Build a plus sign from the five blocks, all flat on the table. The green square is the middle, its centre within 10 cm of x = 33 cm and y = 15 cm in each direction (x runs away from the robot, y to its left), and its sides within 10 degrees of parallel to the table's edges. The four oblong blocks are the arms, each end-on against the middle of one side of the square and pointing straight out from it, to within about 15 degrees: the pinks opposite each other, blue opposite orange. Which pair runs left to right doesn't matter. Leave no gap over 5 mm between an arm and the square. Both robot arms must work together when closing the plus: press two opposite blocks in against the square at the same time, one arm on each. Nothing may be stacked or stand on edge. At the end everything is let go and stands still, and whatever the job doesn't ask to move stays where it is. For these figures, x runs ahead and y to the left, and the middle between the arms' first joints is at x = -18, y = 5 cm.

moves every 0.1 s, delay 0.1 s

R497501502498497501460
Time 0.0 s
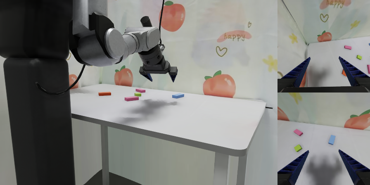C511 R526535508534561572591498459104e471496403 L434503571553559561575502434104e367498487

R494502504496494502460
R489504509493489502460e538494501
R483507513491485503474e547491506
R478510517489483502486
R474511520489483502500
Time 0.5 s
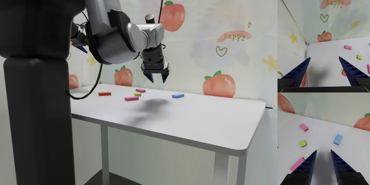C511 R520538511518570569597499475048e483494405 L434503571553559561575502434104e367498487

R483506514494490501500
R484507513493490501500
R476512516490486501500
R483506515494490500500
R485506511494492500500
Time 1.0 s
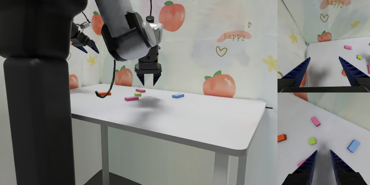C511 R509542519502580560600499498046e492492418 L434503571553559561575502434104e367498487

R483508511493490500500
R481506515494490500500e511491525
R490505508496494500500e509493515
R493504505495494500500
R492505505494493500500
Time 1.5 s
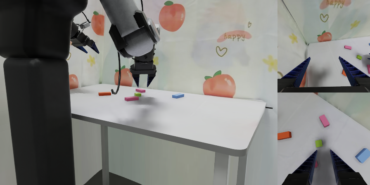C511 R503545524494585552599500512046e496489427 L434503571553559561575502434104e367498487

R491503507495493499500
R492503505496495499500
R493502504497495500500
R495502503498496500500
R496502503497496500500
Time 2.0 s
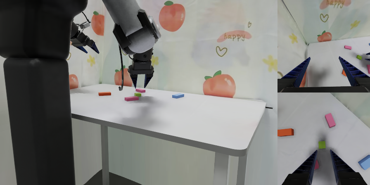C511 R499546527490589545598500522046e498487435 L434503571553559561575502434104e367498487

R494503503496495499500
R494502504497495499500
R496501502498497500500e505495506
Re506496502
hold
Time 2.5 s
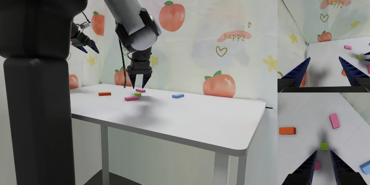C511 R497547528487591540596501528046e498485439 L434503571553559561575502434104e367498487

hold
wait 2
R500506503
R499512505
R497516506
R497517506500501500500
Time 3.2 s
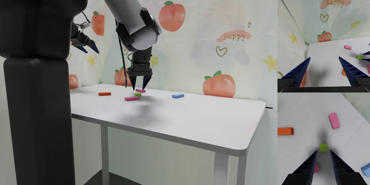C511 R497550529487591540596501528046e498484440 L434503571553559561575502434104e367498487

R498515504
R499513502
R500508501
R499505500e505497500
R499502501500499500460e507496500
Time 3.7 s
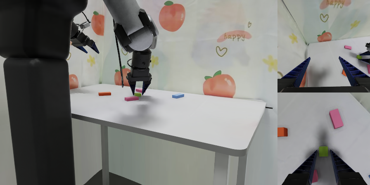C511 R496556531488591540596501526046e496485441 L434503571553559561575502434104e367498487

R500501501500499499460
R500500501500500499468
R500500500500500500474
R499500500500500500474
R499500500500500500474
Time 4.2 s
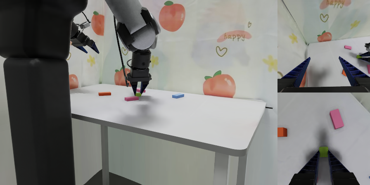C511 R497557531488591540596501527027e498484442 L434503571553559561575502434104e367498487

R500495500
R499491500
R500486501
R501483501
R501482501
R501484501
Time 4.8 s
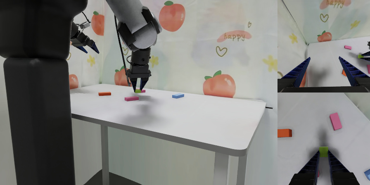C511 R496551531488591540596501527028e499483441 L434503571553559561575502434104e367498487

R501491501
R501496501
hold
hold
R499498501500497500490
R497497502500494500490
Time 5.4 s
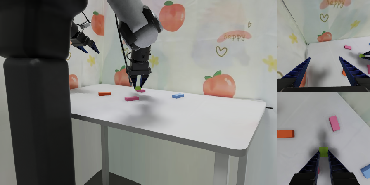C511 R496548531488591540596501528028e500482442 L434503571553559561575502434104e367498487

R492496504500489500490
R488497504500485500490
R484497506500484500490
R482498507500484499490
R478499508500483500490
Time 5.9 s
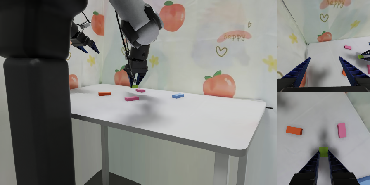C511 R490546533479591537587501549027e501480446 L434503571553559561575502434104e367498487

R478500508499483500490
R479501508499484500490
R479500509500484500490
R479504508500484500490
R479506509500484500490
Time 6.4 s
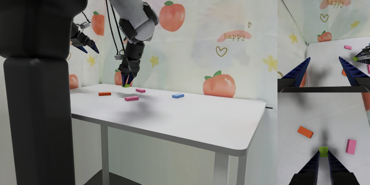C511 R479546538469591528568501573027e498475455 L434503571553559561575502434104e367498487

R482510507499488500490e495486519
R486511506499492499490e497487516
R497508502500496498490
R497507501
R496509501
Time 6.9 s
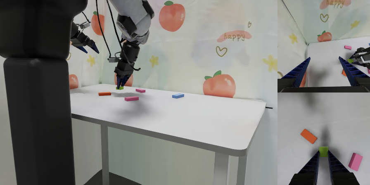C511 R472550541465591523556501583027e495470462 L434503571553559561575502434104e367498487

R496508500
R499507499e502494504
R500508500e504492504
R504509499
R502506499
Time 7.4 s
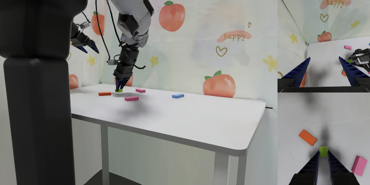C511 R471554541464591523556501583027e495469463 L434503571553559561575502434104e367498487

R500506500
R499507500
R500506500
R500503500500500500514e501495504
R499501500500499500513e502495503
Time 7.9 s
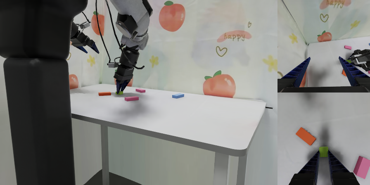C511 R471556541464591523556501583028e494469464 L434503571553559561575502434104e367498487

R503501500500499499511
hold
hold
hold
hold
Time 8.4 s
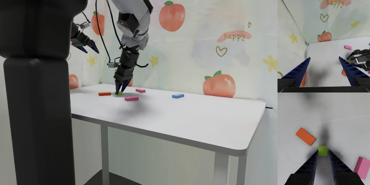C511 R471557541464591523555501583039e494468464 L434503571553559561575502434104e366498488

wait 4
R500492500 L501504497498502501460
R500486500 L503507494497504503460
R503482496500502500500 L506515489495507506460e483494521
R506481493501505501500 L509521483492510508475e479491526
R511486486502508502540 L509527480493511509487
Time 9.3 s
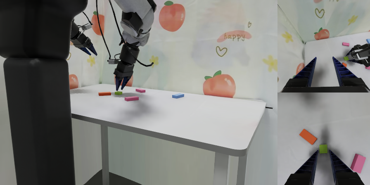C511 R472551540465591524558501582039e499468461 L436507568554565553570501428054e363497492

R513491482502509503540 L511527479494510507500
R512495482502508503527 L510525480494508506500
R514495480502509502507 L509524481495507506500e493495511
R519496475503510502500 L511525480495507507500e493494513
R520497473503509502500 L510526480495508507500
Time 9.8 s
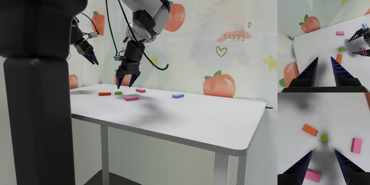C511 R480547531466588532570501571078e510471446 L441520557552576538558501418046e361495497

R520498472502509502500 L510525480495508507500
R520498472503509503500 L509526480496508508500
R521499473503509502500 L510525480496508507500
R518500475502510502500 L511526479496508507500e505497510
R515499480503510502500 L510525480496507507500e506496511
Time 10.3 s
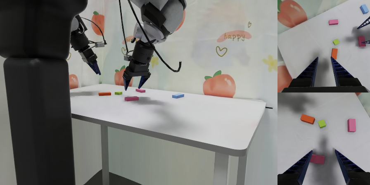C511 R490547517469585542581501558078e518472426 L446532547546585525546501411046e363494500

R513499483503508502500 L509522483497507507500
R508499489501505501500 L506514489498504504500
R505499494501504500500 L505512491498504504500
R503499496501503500500 L504512491498505505500
R503500495 L504511490498505505500e506495512
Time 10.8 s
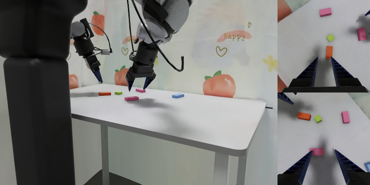C511 R495547511473583548587501549078e519471416 L449541541540590517537501407046e366493503

R503499497501502501500 L504509492498504504500e504495512
R503499497 L503507496499504503500
R502500497500502500500 L502506496499503503500
R502499499 L501503497
L502503497
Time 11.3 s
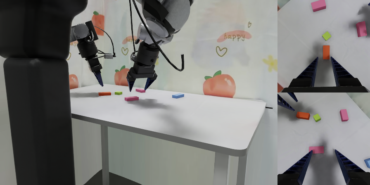C511 R496547509473583549589501546078e519471413 L450545537535593512531501405046e369492507

L502504497499502502500
L502505496499503502500e502495509
L502504496499503502500e502495510
L500503498
hold
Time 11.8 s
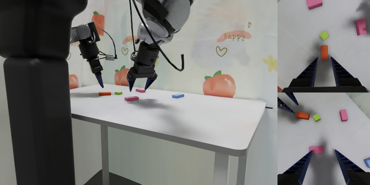C511 R496547509474583549589501546078e519471413 L451547536533594510528500404046e370491509

hold
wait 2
L502506501
L504512502
L506516502
L506517502
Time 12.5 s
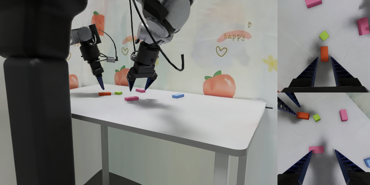C511 R496547509474583549589501546078e519471413 L452550536533594509527500404046e371491509

L505515501500499501500
L503512501
L502508500
L501505500
L501502500500500499460e498498504
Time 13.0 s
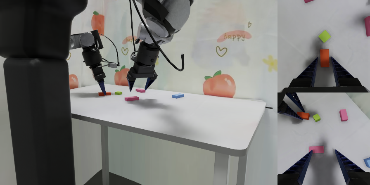C511 R496547509474583549589501546078e519471413 L454556537532594510528500404046e373491508

L502501500500500499460e498497505
L501500501500500500467
L501500500500500500472
L500500501500500500472
L500500500500500500472
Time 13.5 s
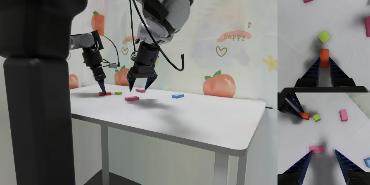C511 R496547509474583549589501546078e519471413 L454557536532594509528500404029e372491509

L500495500
L500491500
L501485501
L501482501
L502482501
L501484501
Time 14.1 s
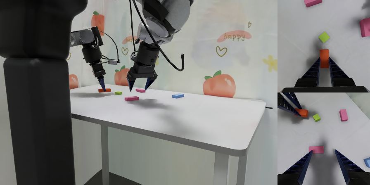C511 R496547509474583549589501546078e519471413 L454551536532594509528500404029e372490511

L501491501
L501496501
hold
hold
L503498502500497500490
L505496503500493500490
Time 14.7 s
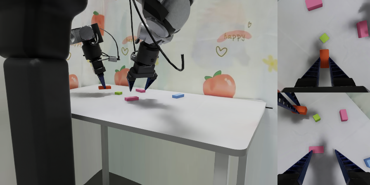C511 R496547509474583549589501546078e519471413 L454548537532594510529500404029e373489511

L511496507500487500490
L515496510500482500490
L521496513500481500490
L524498516500481500490e529490508
L525499518500480500490e530486512
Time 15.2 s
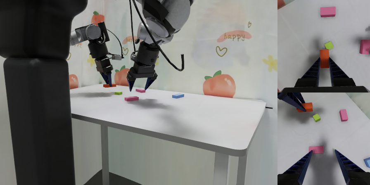C511 R496547509474583549589501546078e519471413 L461546542528594518555500416029e383489510

L525500518501481500490
L526503516500482500490
L526506516500481500490
L521508516500485501490e530479508
L517510512500490501490e524479510
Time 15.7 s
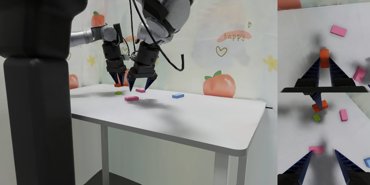C511 R496547509474583549589501546078e519471413 L475548550521594527580499440029e399482512

L507507510501495501490
L505508503
L505510502
L504511501e505492505
L501511500e502493507
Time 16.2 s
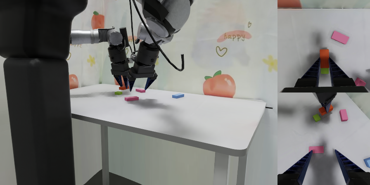C511 R496547509474583549589501546078e519471413 L479552553519594528584500446029e406477514

L498507503
L498506500
L499505499
L499505499
L498504497e498496506
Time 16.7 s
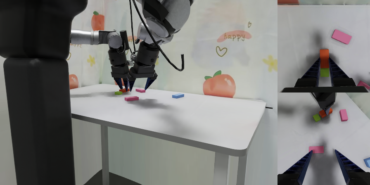C511 R496547509474583549589501546078e519471413 L479555553518594528584500445029e406475516

L498504496e496496507
L498501499
L499500497
L499500497
L498500498
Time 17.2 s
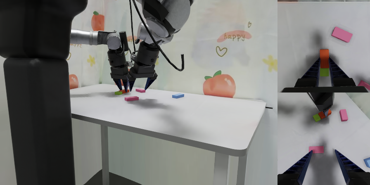C511 R496547509474583549589501546078e519471413 L478556552518594528584500445029e405475518

L499500499500501500514e499496505
L499501500500501500512e500496505
L501499502501501500510
hold
hold
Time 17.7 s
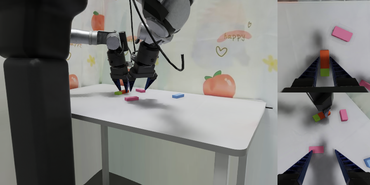C511 R496547509474583549589501546078e519471413 L478556552519594528583500445039e404474519

hold
hold
hold
hold
hold
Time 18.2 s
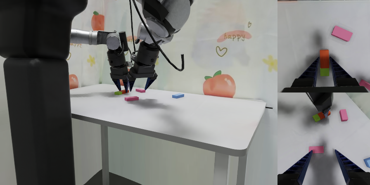C511 R496547509474583549589501546078e519471414 L478556551519594528583500445039e404474519

R494501494496500498500 L500493500
R489501489492499496500 L500486500
R483500488491498495500 L501482502502501499500
R483500488491498495500 L502481505504503497500
R487506496495498497500 L502485510508507494537
R493511505 L503490513511510492537
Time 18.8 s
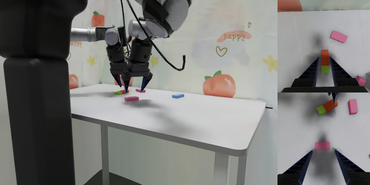C511 R491547504479591537588501547078e519472418 L478549554523592532582500442045e400474522

R496516506 L503494516511510491524e474503510
R496518506 L504494519511510491506e475501509
R497516504 L504497522511510491500
R499513503 L505500521510511490500
R500508501 L502501519510510490500
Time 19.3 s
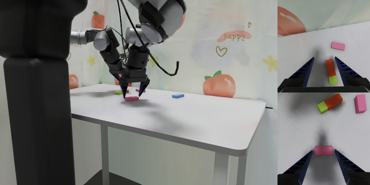C511 R489555506480591537588501547078e516475421 L481545564544578543570500428076e388476526

R499506500 L501501517509509490500
R499503501500500500460 L501502509506508492500
R499502501500500500460 L499502508505505495500
R499501501500500500460 L499502503503502498500
R499501501500500500460 L498502500
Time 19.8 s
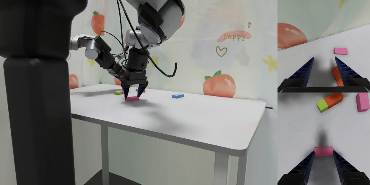C511 R489556506480591537588501547061e515476421 L482545571560565546560501420076e379478526

R500501501500500500460
R500501501500500500460
R500496500
R500492500
R500487500
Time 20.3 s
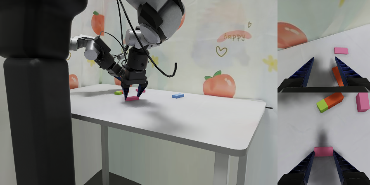C511 R489556506480591536588501547061e515476421 L482545571561565546560501420076e379478526

R500486502
R500488502
R500492502
R501493501
R500492501
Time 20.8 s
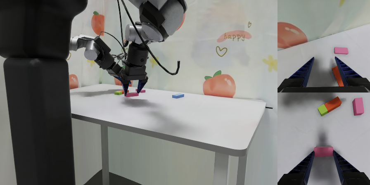C511 R489551506480591536588501547061e516474421 L482545571560565546560501420076e379478525

R500492501
R500492501
R501493501
R501495502
R500498501
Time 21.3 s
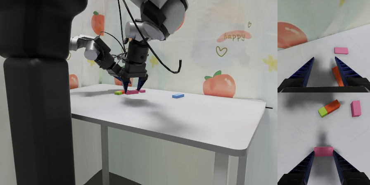C511 R489549506480591536588501547061e517473421 L482545571560565546560501420076e379478525

hold
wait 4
R500498502500503500490
R500496503500507500490
R498496507500512500490
R497496510500516500490
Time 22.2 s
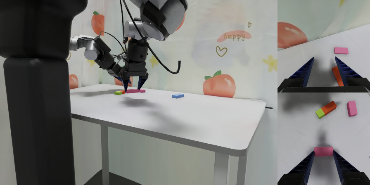C511 R490547507483591538592501540061e516474422 L482545571560565546560501420076e379478525

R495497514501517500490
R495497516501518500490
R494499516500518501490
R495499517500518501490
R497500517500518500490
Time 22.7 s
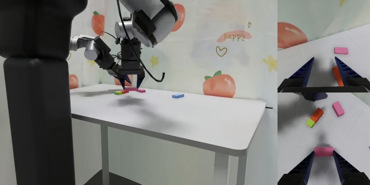C511 R488546515496591542600501507061e510479428 L482545571560565546560501420076e379478525

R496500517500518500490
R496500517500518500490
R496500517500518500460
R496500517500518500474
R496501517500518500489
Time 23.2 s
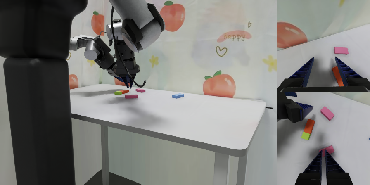C511 R486546523511591541596501474006e501483437 L482545571560565546560501420076e379478525

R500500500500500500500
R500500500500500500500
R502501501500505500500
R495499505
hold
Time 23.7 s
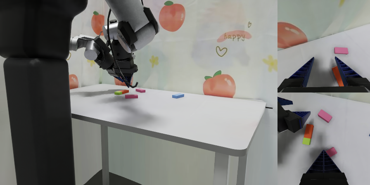C511 R485546526514590540593501464000e497484441 L482545571560565546560501420076e379478525

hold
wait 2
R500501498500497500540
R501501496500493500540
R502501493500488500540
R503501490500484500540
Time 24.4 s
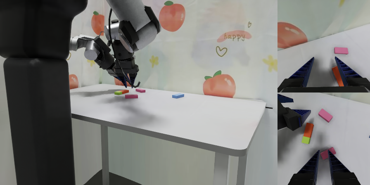C511 R486546525512591541596501471036e499484439 L482545571560565546560501420076e379478525

R504502487500484499536
R504502487500487499521
R502502489500490500507
R501501494500494500500
R501501495500494500500
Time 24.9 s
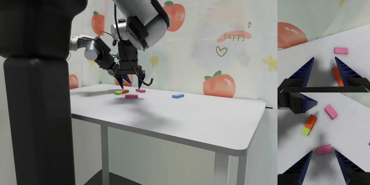C511 R488547520503591542600500493078e506482432 L482545571560565546560501420076e379478525

R500501495500491501500
R502501493500491500500
R502500494500492500500
R501501495500492500500
R502501495500493500500
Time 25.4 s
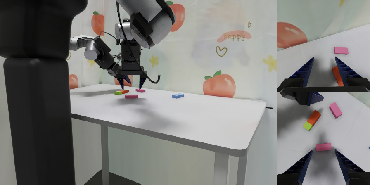C511 R489547517497591542600501507078e509480429 L482545571560565546560501420076e379478525

R501501497500496500500
hold
hold
hold
R498506503
R498511505
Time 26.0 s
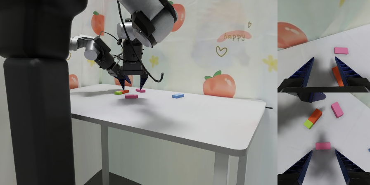C511 R490547516495591542599500512078e510479429 L482545571560565546560501420076e379478525

R499516506
R500518507
R499516504
R500513502
R500508501
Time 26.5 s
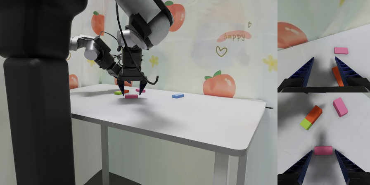C511 R489555519494591542599501512078e508481431 L482545571560565546560501420076e379478525

R500506500
R499503500500501500460
R499502501500501500460
R499501500500500500460
R500501500500500500460
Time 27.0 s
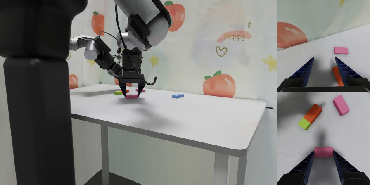C511 R489556519495591542599501511061e507482431 L482545571560565546560501420076e379478525

R500501500500500500460
R500501500500500500460
R500496499
R500492499
R500486500
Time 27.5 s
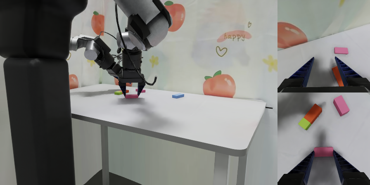C511 R489556519495591542599500511061e507481431 L482545571560565546560501420076e379478525

R500482502
R501481503
R501483502
R501490502
R500496502
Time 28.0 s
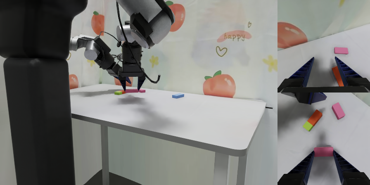C511 R489549519495591541599501511061e509480431 L482545571560565546560501420076e379478525

hold
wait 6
R499498501500503500490
R499496502500507500490
R498496506500513500490
R497496509500517500490
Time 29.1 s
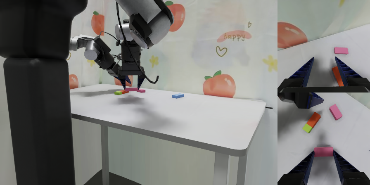C511 R489547520498591542600501503061e507480433 L482545571560565546560501420076e379478525

R495497512500518500490
R496498513500519500490
R496499514500519500490
R496500514499519500490
R496504513499519500490
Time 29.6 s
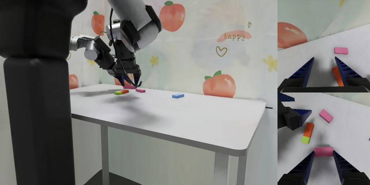C511 R487546526512591540595501469061e498484441 L482545571560565546560501420076e379478525

R496507513500519500490
R497510510500515500490
R497511509499510500490
R499512506499505500490e500493511
R499512504e506493507
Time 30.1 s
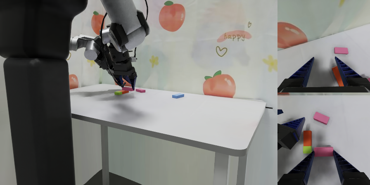C511 R484550532522591535584501445061e490484449 L482545571560565546560501420076e379478525

R503508501
R501507500
R501507500
R500508499
R499507499e506495502
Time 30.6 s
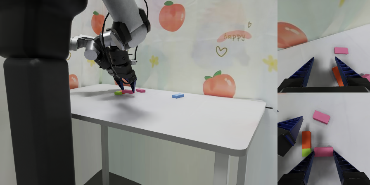C511 R485553533522591535583501445061e491482451 L482545571560565546560501420076e379478525

R500508498e508494503
R503507499
R501507499
R500504499500500499514
R500502500500499499509
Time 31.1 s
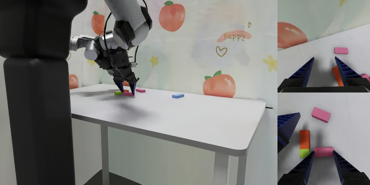C511 R485556533522591535583501445061e492481452 L482545571560565546560501420076e379478525

R499502499500499500507
R499501499
hold
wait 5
R500493500
R500486500
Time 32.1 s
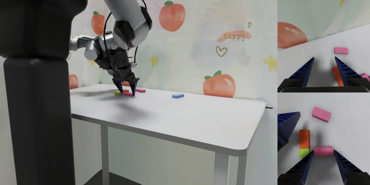C511 R485556533522591535584501445070e493481452 L482545571560565546560501420076e379478525

R505481501500501500500
R510480500500502500500
R522484498501504500476
R530488496501505500476e520492493
R536494493500504500486e520492491 L511501492499502501500
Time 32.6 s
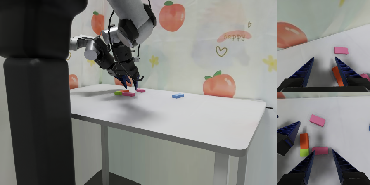C511 R490549531523591534582501442054e497479450 L482545571560565546560501420076e379478525

R536496494500503499500 L522501484498504502500
R533498494501504500500 L527500481497504503500
R533499493501504500500 L526501482498504504500
R535499493500504500500 L528501480498504503500
R534499493500503500500 L527501480498504503500
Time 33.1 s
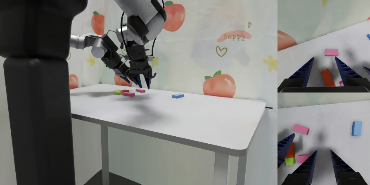C511 R508547528526591533578500437046e505476445 L493546562560569539555500416076e389476525

R535499493500504500500 L516504491499502502500
R536500492500504500500 L507508501
R536500493500504500500 L502511504
R536500492500504500500 L504511502
R536500493500504500500 L504512503
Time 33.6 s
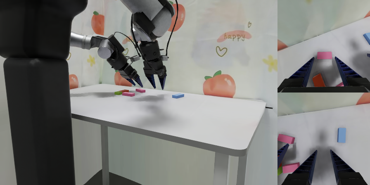C511 R525547524528591531575500433046e511473441 L499549559560571537553500415076e397476522

R535500493500504500500 L504512503
R535499493500505500500 L502511503
R534498493501505500500e503498498 L502510502
R524499496501503500500e501500499 L501507501
R514501497500503500500 L501504500
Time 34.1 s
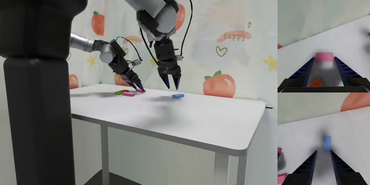C511 R542547520530591530570500429046e514471439 L500555560560571537553500415076e401476519

R511500498 L500503500
R508499500 L501502501501500500460
R504499500 L501501501501500500460
L501500500500500500460
L501500500500500500460e502496503
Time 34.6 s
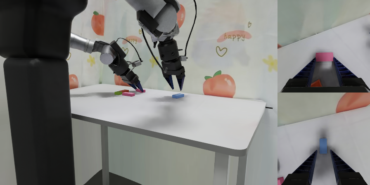C511 R545548519530591529569500427046e514471439 L501556560560571537553500415060e402476518

L501500500500500500460e502496503
L500500501501501501460
L499495501
L499491501
L501488500
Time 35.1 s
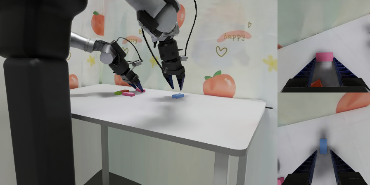C511 R546547519530591529569500427046e514471439 L501555560559571538552501415060e402475520

L502488498
L502489499
L502492499
L501494499
L501494499
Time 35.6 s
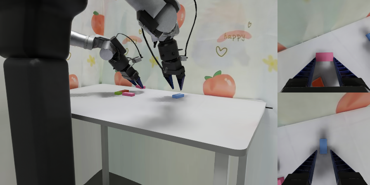C511 R546547519530591529569500427046e514471439 L501550560559571537552501415060e400474522

L501493499
L501493499
L501494499
L501497499
hold
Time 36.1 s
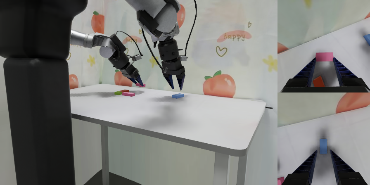C511 R546547519530591529569500427046e514471440 L501548560559571537552501415060e399473523

hold
hold
R502506502 L495498498499497500490
R504511504 L489497497499495500490
R504516504 L478497493500492500490
R504518504 L469497490500490500490
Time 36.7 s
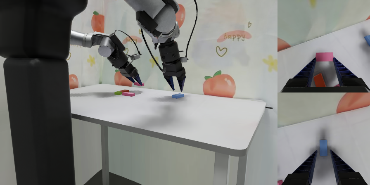C511 R547550521530591529568501427046e513471441 L497546560557571541557501418060e396474524

R502512502 L480499491499494499490
R501508500 L481499491500495499490
R501507501 L472498491500493500490
R500508501 L464500488499493500490
R500505500 L478499492500496500490
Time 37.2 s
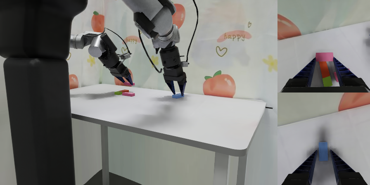C511 R548555522530591529568501427046e511471444 L483545556551571548568501427060e385479523

R499503500 L478503491500496500490
R499503500 L472503490500494499490
R499504500 L464507488499492500490
R499503500 L477505490499495500490
R499502500500500500460 L478507490499494500490
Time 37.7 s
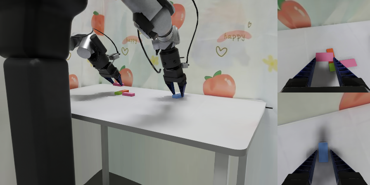C511 R548556522530591529568501427046e511471445 L469546553546571554576501435060e374483520

R500501501500500500460 L471509491500491500490
R500501500500500500468 L478509492499493501490e488511485
R499501500500499500472 L487509493499496501490e493509487
R499501500500499500472 L490509495500495499490
R500501499499500500472 L492513496500497500490
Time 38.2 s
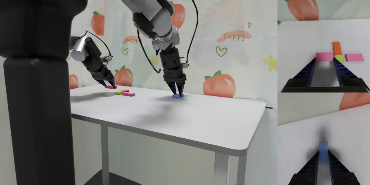C511 R548556522530591529568501427029e511471445 L459550550539571559583501444060e369487515

L497515496
R500496499 L500512498
R499492500 L500510498
R500486501 L501506498
R500482501 L500505498
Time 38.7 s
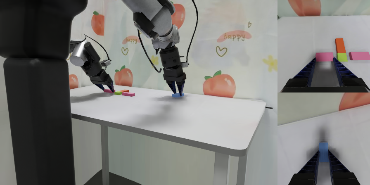C511 R548555522530591528568500427029e511471445 L458555550538571560584501446060e368488513

R501482501 L501503498499500500514
R501485501 L500502498499500500508
R501491501 L501501498500500500506
R501496501
R500498501 L501494498
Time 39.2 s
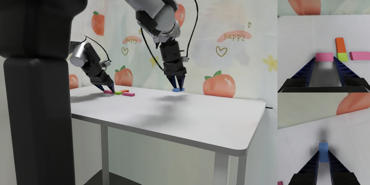C511 R548549522530591528569500427029e513470443 L458555550538571559584501446068e368488513

R501498501 L500487499
R501498501 L500481501497501501500
L498481503495500502500
L496483507491500505460
L493488506487500508460
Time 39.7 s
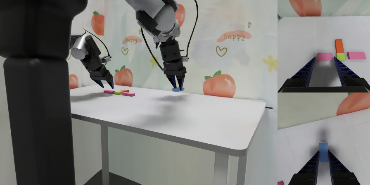C511 R548548522530591529569500427029e513469443 L456550549535577554584500445061e368486516

L490488513487500508460
L488492513487500508465
L490496512493499505477
L493497510494499505494
L490501506491500506500
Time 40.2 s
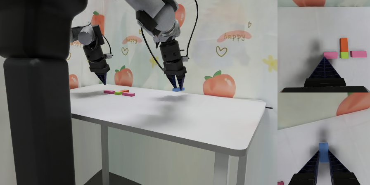C511 R548548522530591528568500427029e513469443 L452546553524590536583500445000e371479525

L491498511493499505500e507494506
L493500507496499504500e505498502
L496500504495500503500
L496500503494500504500
L495499506494499504500
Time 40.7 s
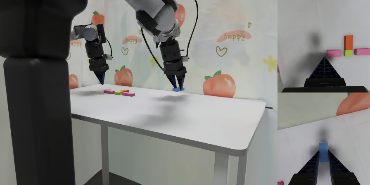C511 R548548522530591528568500427029e513469443 L448546556517595525583500444000e374477527

L496500504494500504500
L497500504496499503500
L497500503495499503500
L496500502494500504500
L498500503497500503500
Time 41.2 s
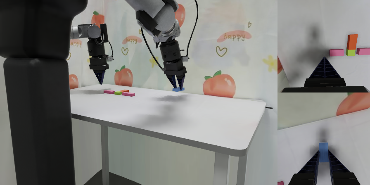C511 R548548522530591528568500427029e513469443 L446546557510598515583500445000e378474529

hold
hold
hold
hold
R495499501
R490497501500499500490
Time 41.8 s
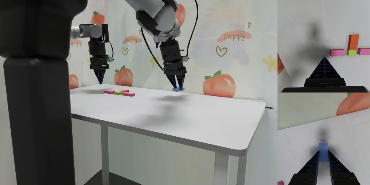C511 R548548522530591528568500427029e513470443 L446546558509599514583500445000e380473530

R478497503501496500490
R469498503500496500490
R462499503500496500490
R460498505500496500490
R461500504500496500490
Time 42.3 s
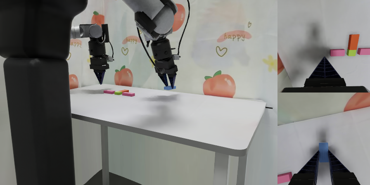C511 R536546523529591530571500429029e512472442 L446546558509599514583500445000e380473530

R462500505500496500490
R461501503500496500490
R462501504500497500490
R462501504500497501490
R461501504500496501490
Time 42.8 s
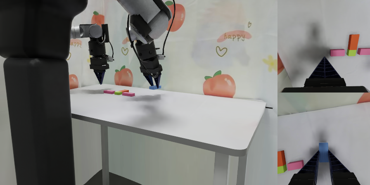C511 R517546525528591531574500433029e507476443 L446546558509599514583500445000e380473530

R462501503500496500490e484511504
R462501503500497500490e482511505
R461501504500497501490
R463500504500497500490
R462500504500497500490
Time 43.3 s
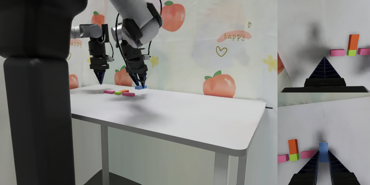C511 R499546527526591532577500436029e500480446 L446546558509599514583500445000e380473530

R461499504501496500490
R462500504501496500490
R463502503500497500490
R462504503500497500490
R463505504500497500490e489497514
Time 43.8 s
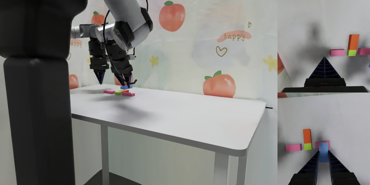C511 R481547529525591534580501440029e492482450 L446546558509599514583500445000e380473530

R466508503499496500490e491495514
R471508504500496499490
R477507502500497500490
R484508501
R488510501e499495507
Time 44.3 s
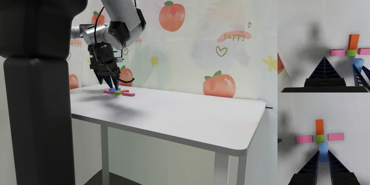C511 R467550530523591535583500444029e486481455 L446546558509599514583500445000e380473530

R491507500500498500490e504493507
R498507501
R500509501
R499508500
R498506500
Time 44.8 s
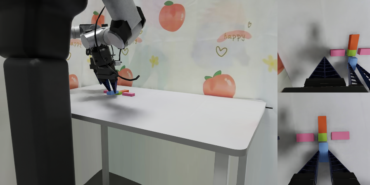C511 R465554531523591535583500445029e486480457 L446546558509599514583500445000e380473530

R498506501e504494505
R499505501e505492506
R503503503
R502503503
R501502503
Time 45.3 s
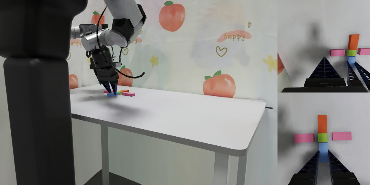C511 R465556531523591535583500445029e487478459 L446546558509599514583500445000e380473530

R499501503
R499500502e504493506
R499500502e505492507
R501500501500499500514
R499501500500500500512
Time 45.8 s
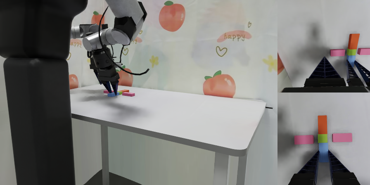C511 R466556533523591535583500445029e488476460 L446546558509599514583500445000e380473530

R499501500500500500510
R498500500
hold
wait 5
R500493500
R500486500
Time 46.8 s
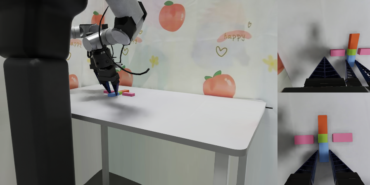C511 R465556532523591535583500445039e489476460 L446546558509599514583500445000e380473530

R505481501499500501500 L503504500500502500500
R510481500498499502500 L505508499500504500500
R522485498496499503461 L507510498500505499500
R530489496493498504461 L507511499500505499500
R537493496494499504475e524485497 L504507499
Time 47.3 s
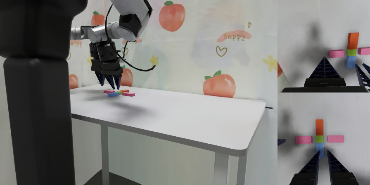C511 R471549531518594530585500447016e495472460 L448549557510599513580500440000e381473529

R537496496495499503495 L501502500
R535499496495499502500
R520499499498500502500
R517501499498501502500
R516503497496499502500
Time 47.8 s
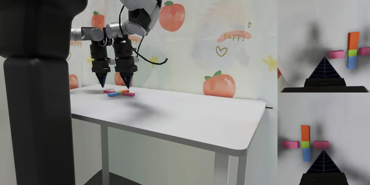C511 R485548528513597522586500450000e503467458 L448551557510599513579500439000e382474529

R520502498496500502500
R515501499
R512501499498501501500
R507501499
R505501501
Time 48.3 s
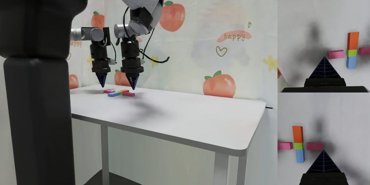C511 R492549527510598517587500450000e505466458 L448551557510599513579500439000e382474529

R504503500499500501500
R505504500
R505504500499500501500
R504503500
R504503501
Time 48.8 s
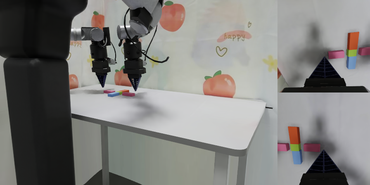C511 R494551526508598515587500451000e505466459 L448551557510599513579500439000e382474529

R502501501
hold
hold
hold
R499505501 L501505500
R498510501 L502510499
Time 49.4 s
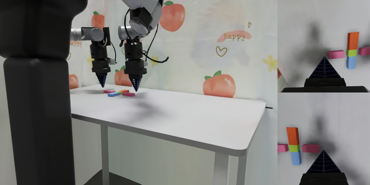C511 R495551527508598515587500451000e504466459 L449551557510599513579500439000e382474529

R499513500 L501513497
R500513500 L500514497
R500510500 L500511498
R500507500 L500507498
R498504501 L503503497
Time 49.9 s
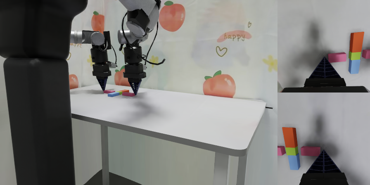C511 R494556527508598516587501451000e502467460 L449556557511599513579500439000e383475527

R495502502 L505502495
R493501504 L507501494
R494500505 L506500495
R496500504 L504500497
R497500503 L503501497
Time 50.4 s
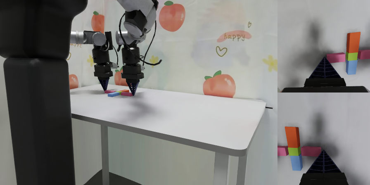C511 R491557529508599515587501451000e499467461 L452556555511599513579499439000e386475527

R497501503 L504501496
R496501503 L505500496
R497500503 L503500497
R497500503 L503501497
R498500502 L502501497
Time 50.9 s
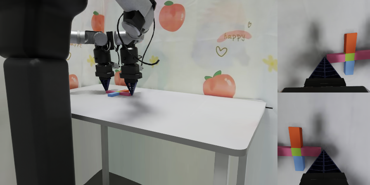C511 R489557530508599515587501451000e498467463 L454556554511599513579500439000e387475526

R498500502 L502501496
R498500501 L502500496
R497500501 L502500496
R497500501 L502500496
R498500501 L502500496
R498500501 L502500497
R498500501 L502500497
R498500501 L502500497
R498500501 L502500498
R498500501 L502500498
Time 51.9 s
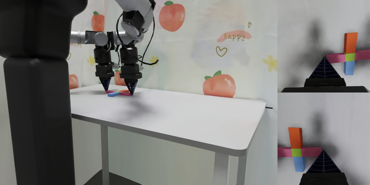C511 R490557531509598515587500451000e497467463 L454556554510599514579500439000e388475526

R498500501 L502500498
R498500501 L502500498
R498500501 L502500498
R498500501 L502500498
R498500501 L502500498
R500500500 L501500499
R501500499 L499500500
R503497498 L498498501
R504495497 L496496502
R506487495 L495487502
R508480492 L493479503
R512472489499500500540 L490471503501499501540
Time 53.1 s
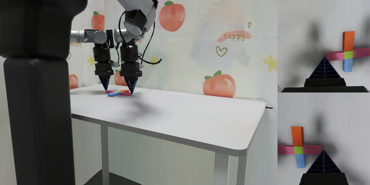C511 R490553529508598516587501451000e500466461 L453553553511599512579499438000e386475527

R513468486499500500540 L488467503501499501540
R514467486500501499540 L489466504501500500540
R512468487500500499540 L489467504501500500540
R511474489500500499540 L491473503501499500540
R510478491501500499540 L493478503501499500540
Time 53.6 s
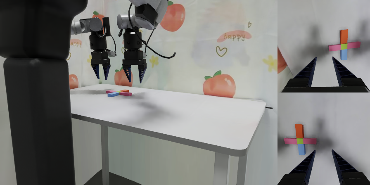C511 R494538523507599515587501451066e510462456 L448538552510599512579500439065e380471531

R507488495500500500529 L495488503501500500529
R505496498500501500515 L497495505501500500515e495493506
R505500498499501499505 L497500504e496494505
R505500499 L497500505
R505500499 L497500504
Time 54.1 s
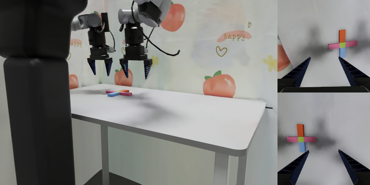C511 R495534521507599515587501451103e513460454 L448533552511599513579499438102e379469533

R505500498 L497500504
R504500499 L497500504
R502500499 L498500502
hold
hold
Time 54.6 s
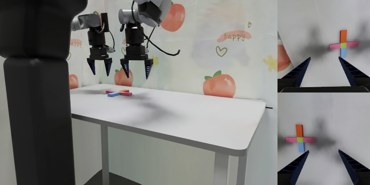C511 R496534521508599515587500451103e513460455 L447534553510599513579500439102e379469533

hold
hold
hold
hold
hold
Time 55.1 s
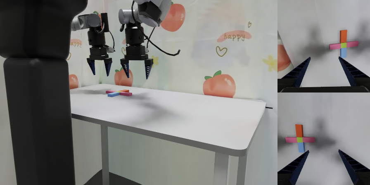C511 R496534521508599514587500451103e513460454 L447533553510599513579500439102e378468533

hold
hold
hold
hold
hold
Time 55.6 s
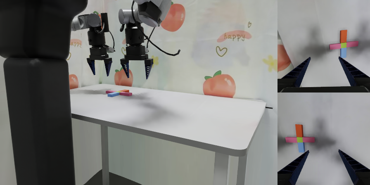C511 R496534521508599514587500451103e513460454 L447533553510599513579500439102e378468533

hold
hold
hold
hold
hold
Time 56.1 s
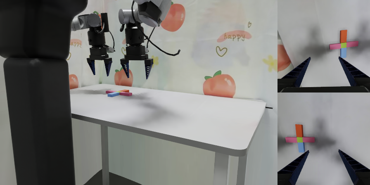C511 R496534521508599514587500451103e513460454 L447533553510599513579500439102e378468533

done
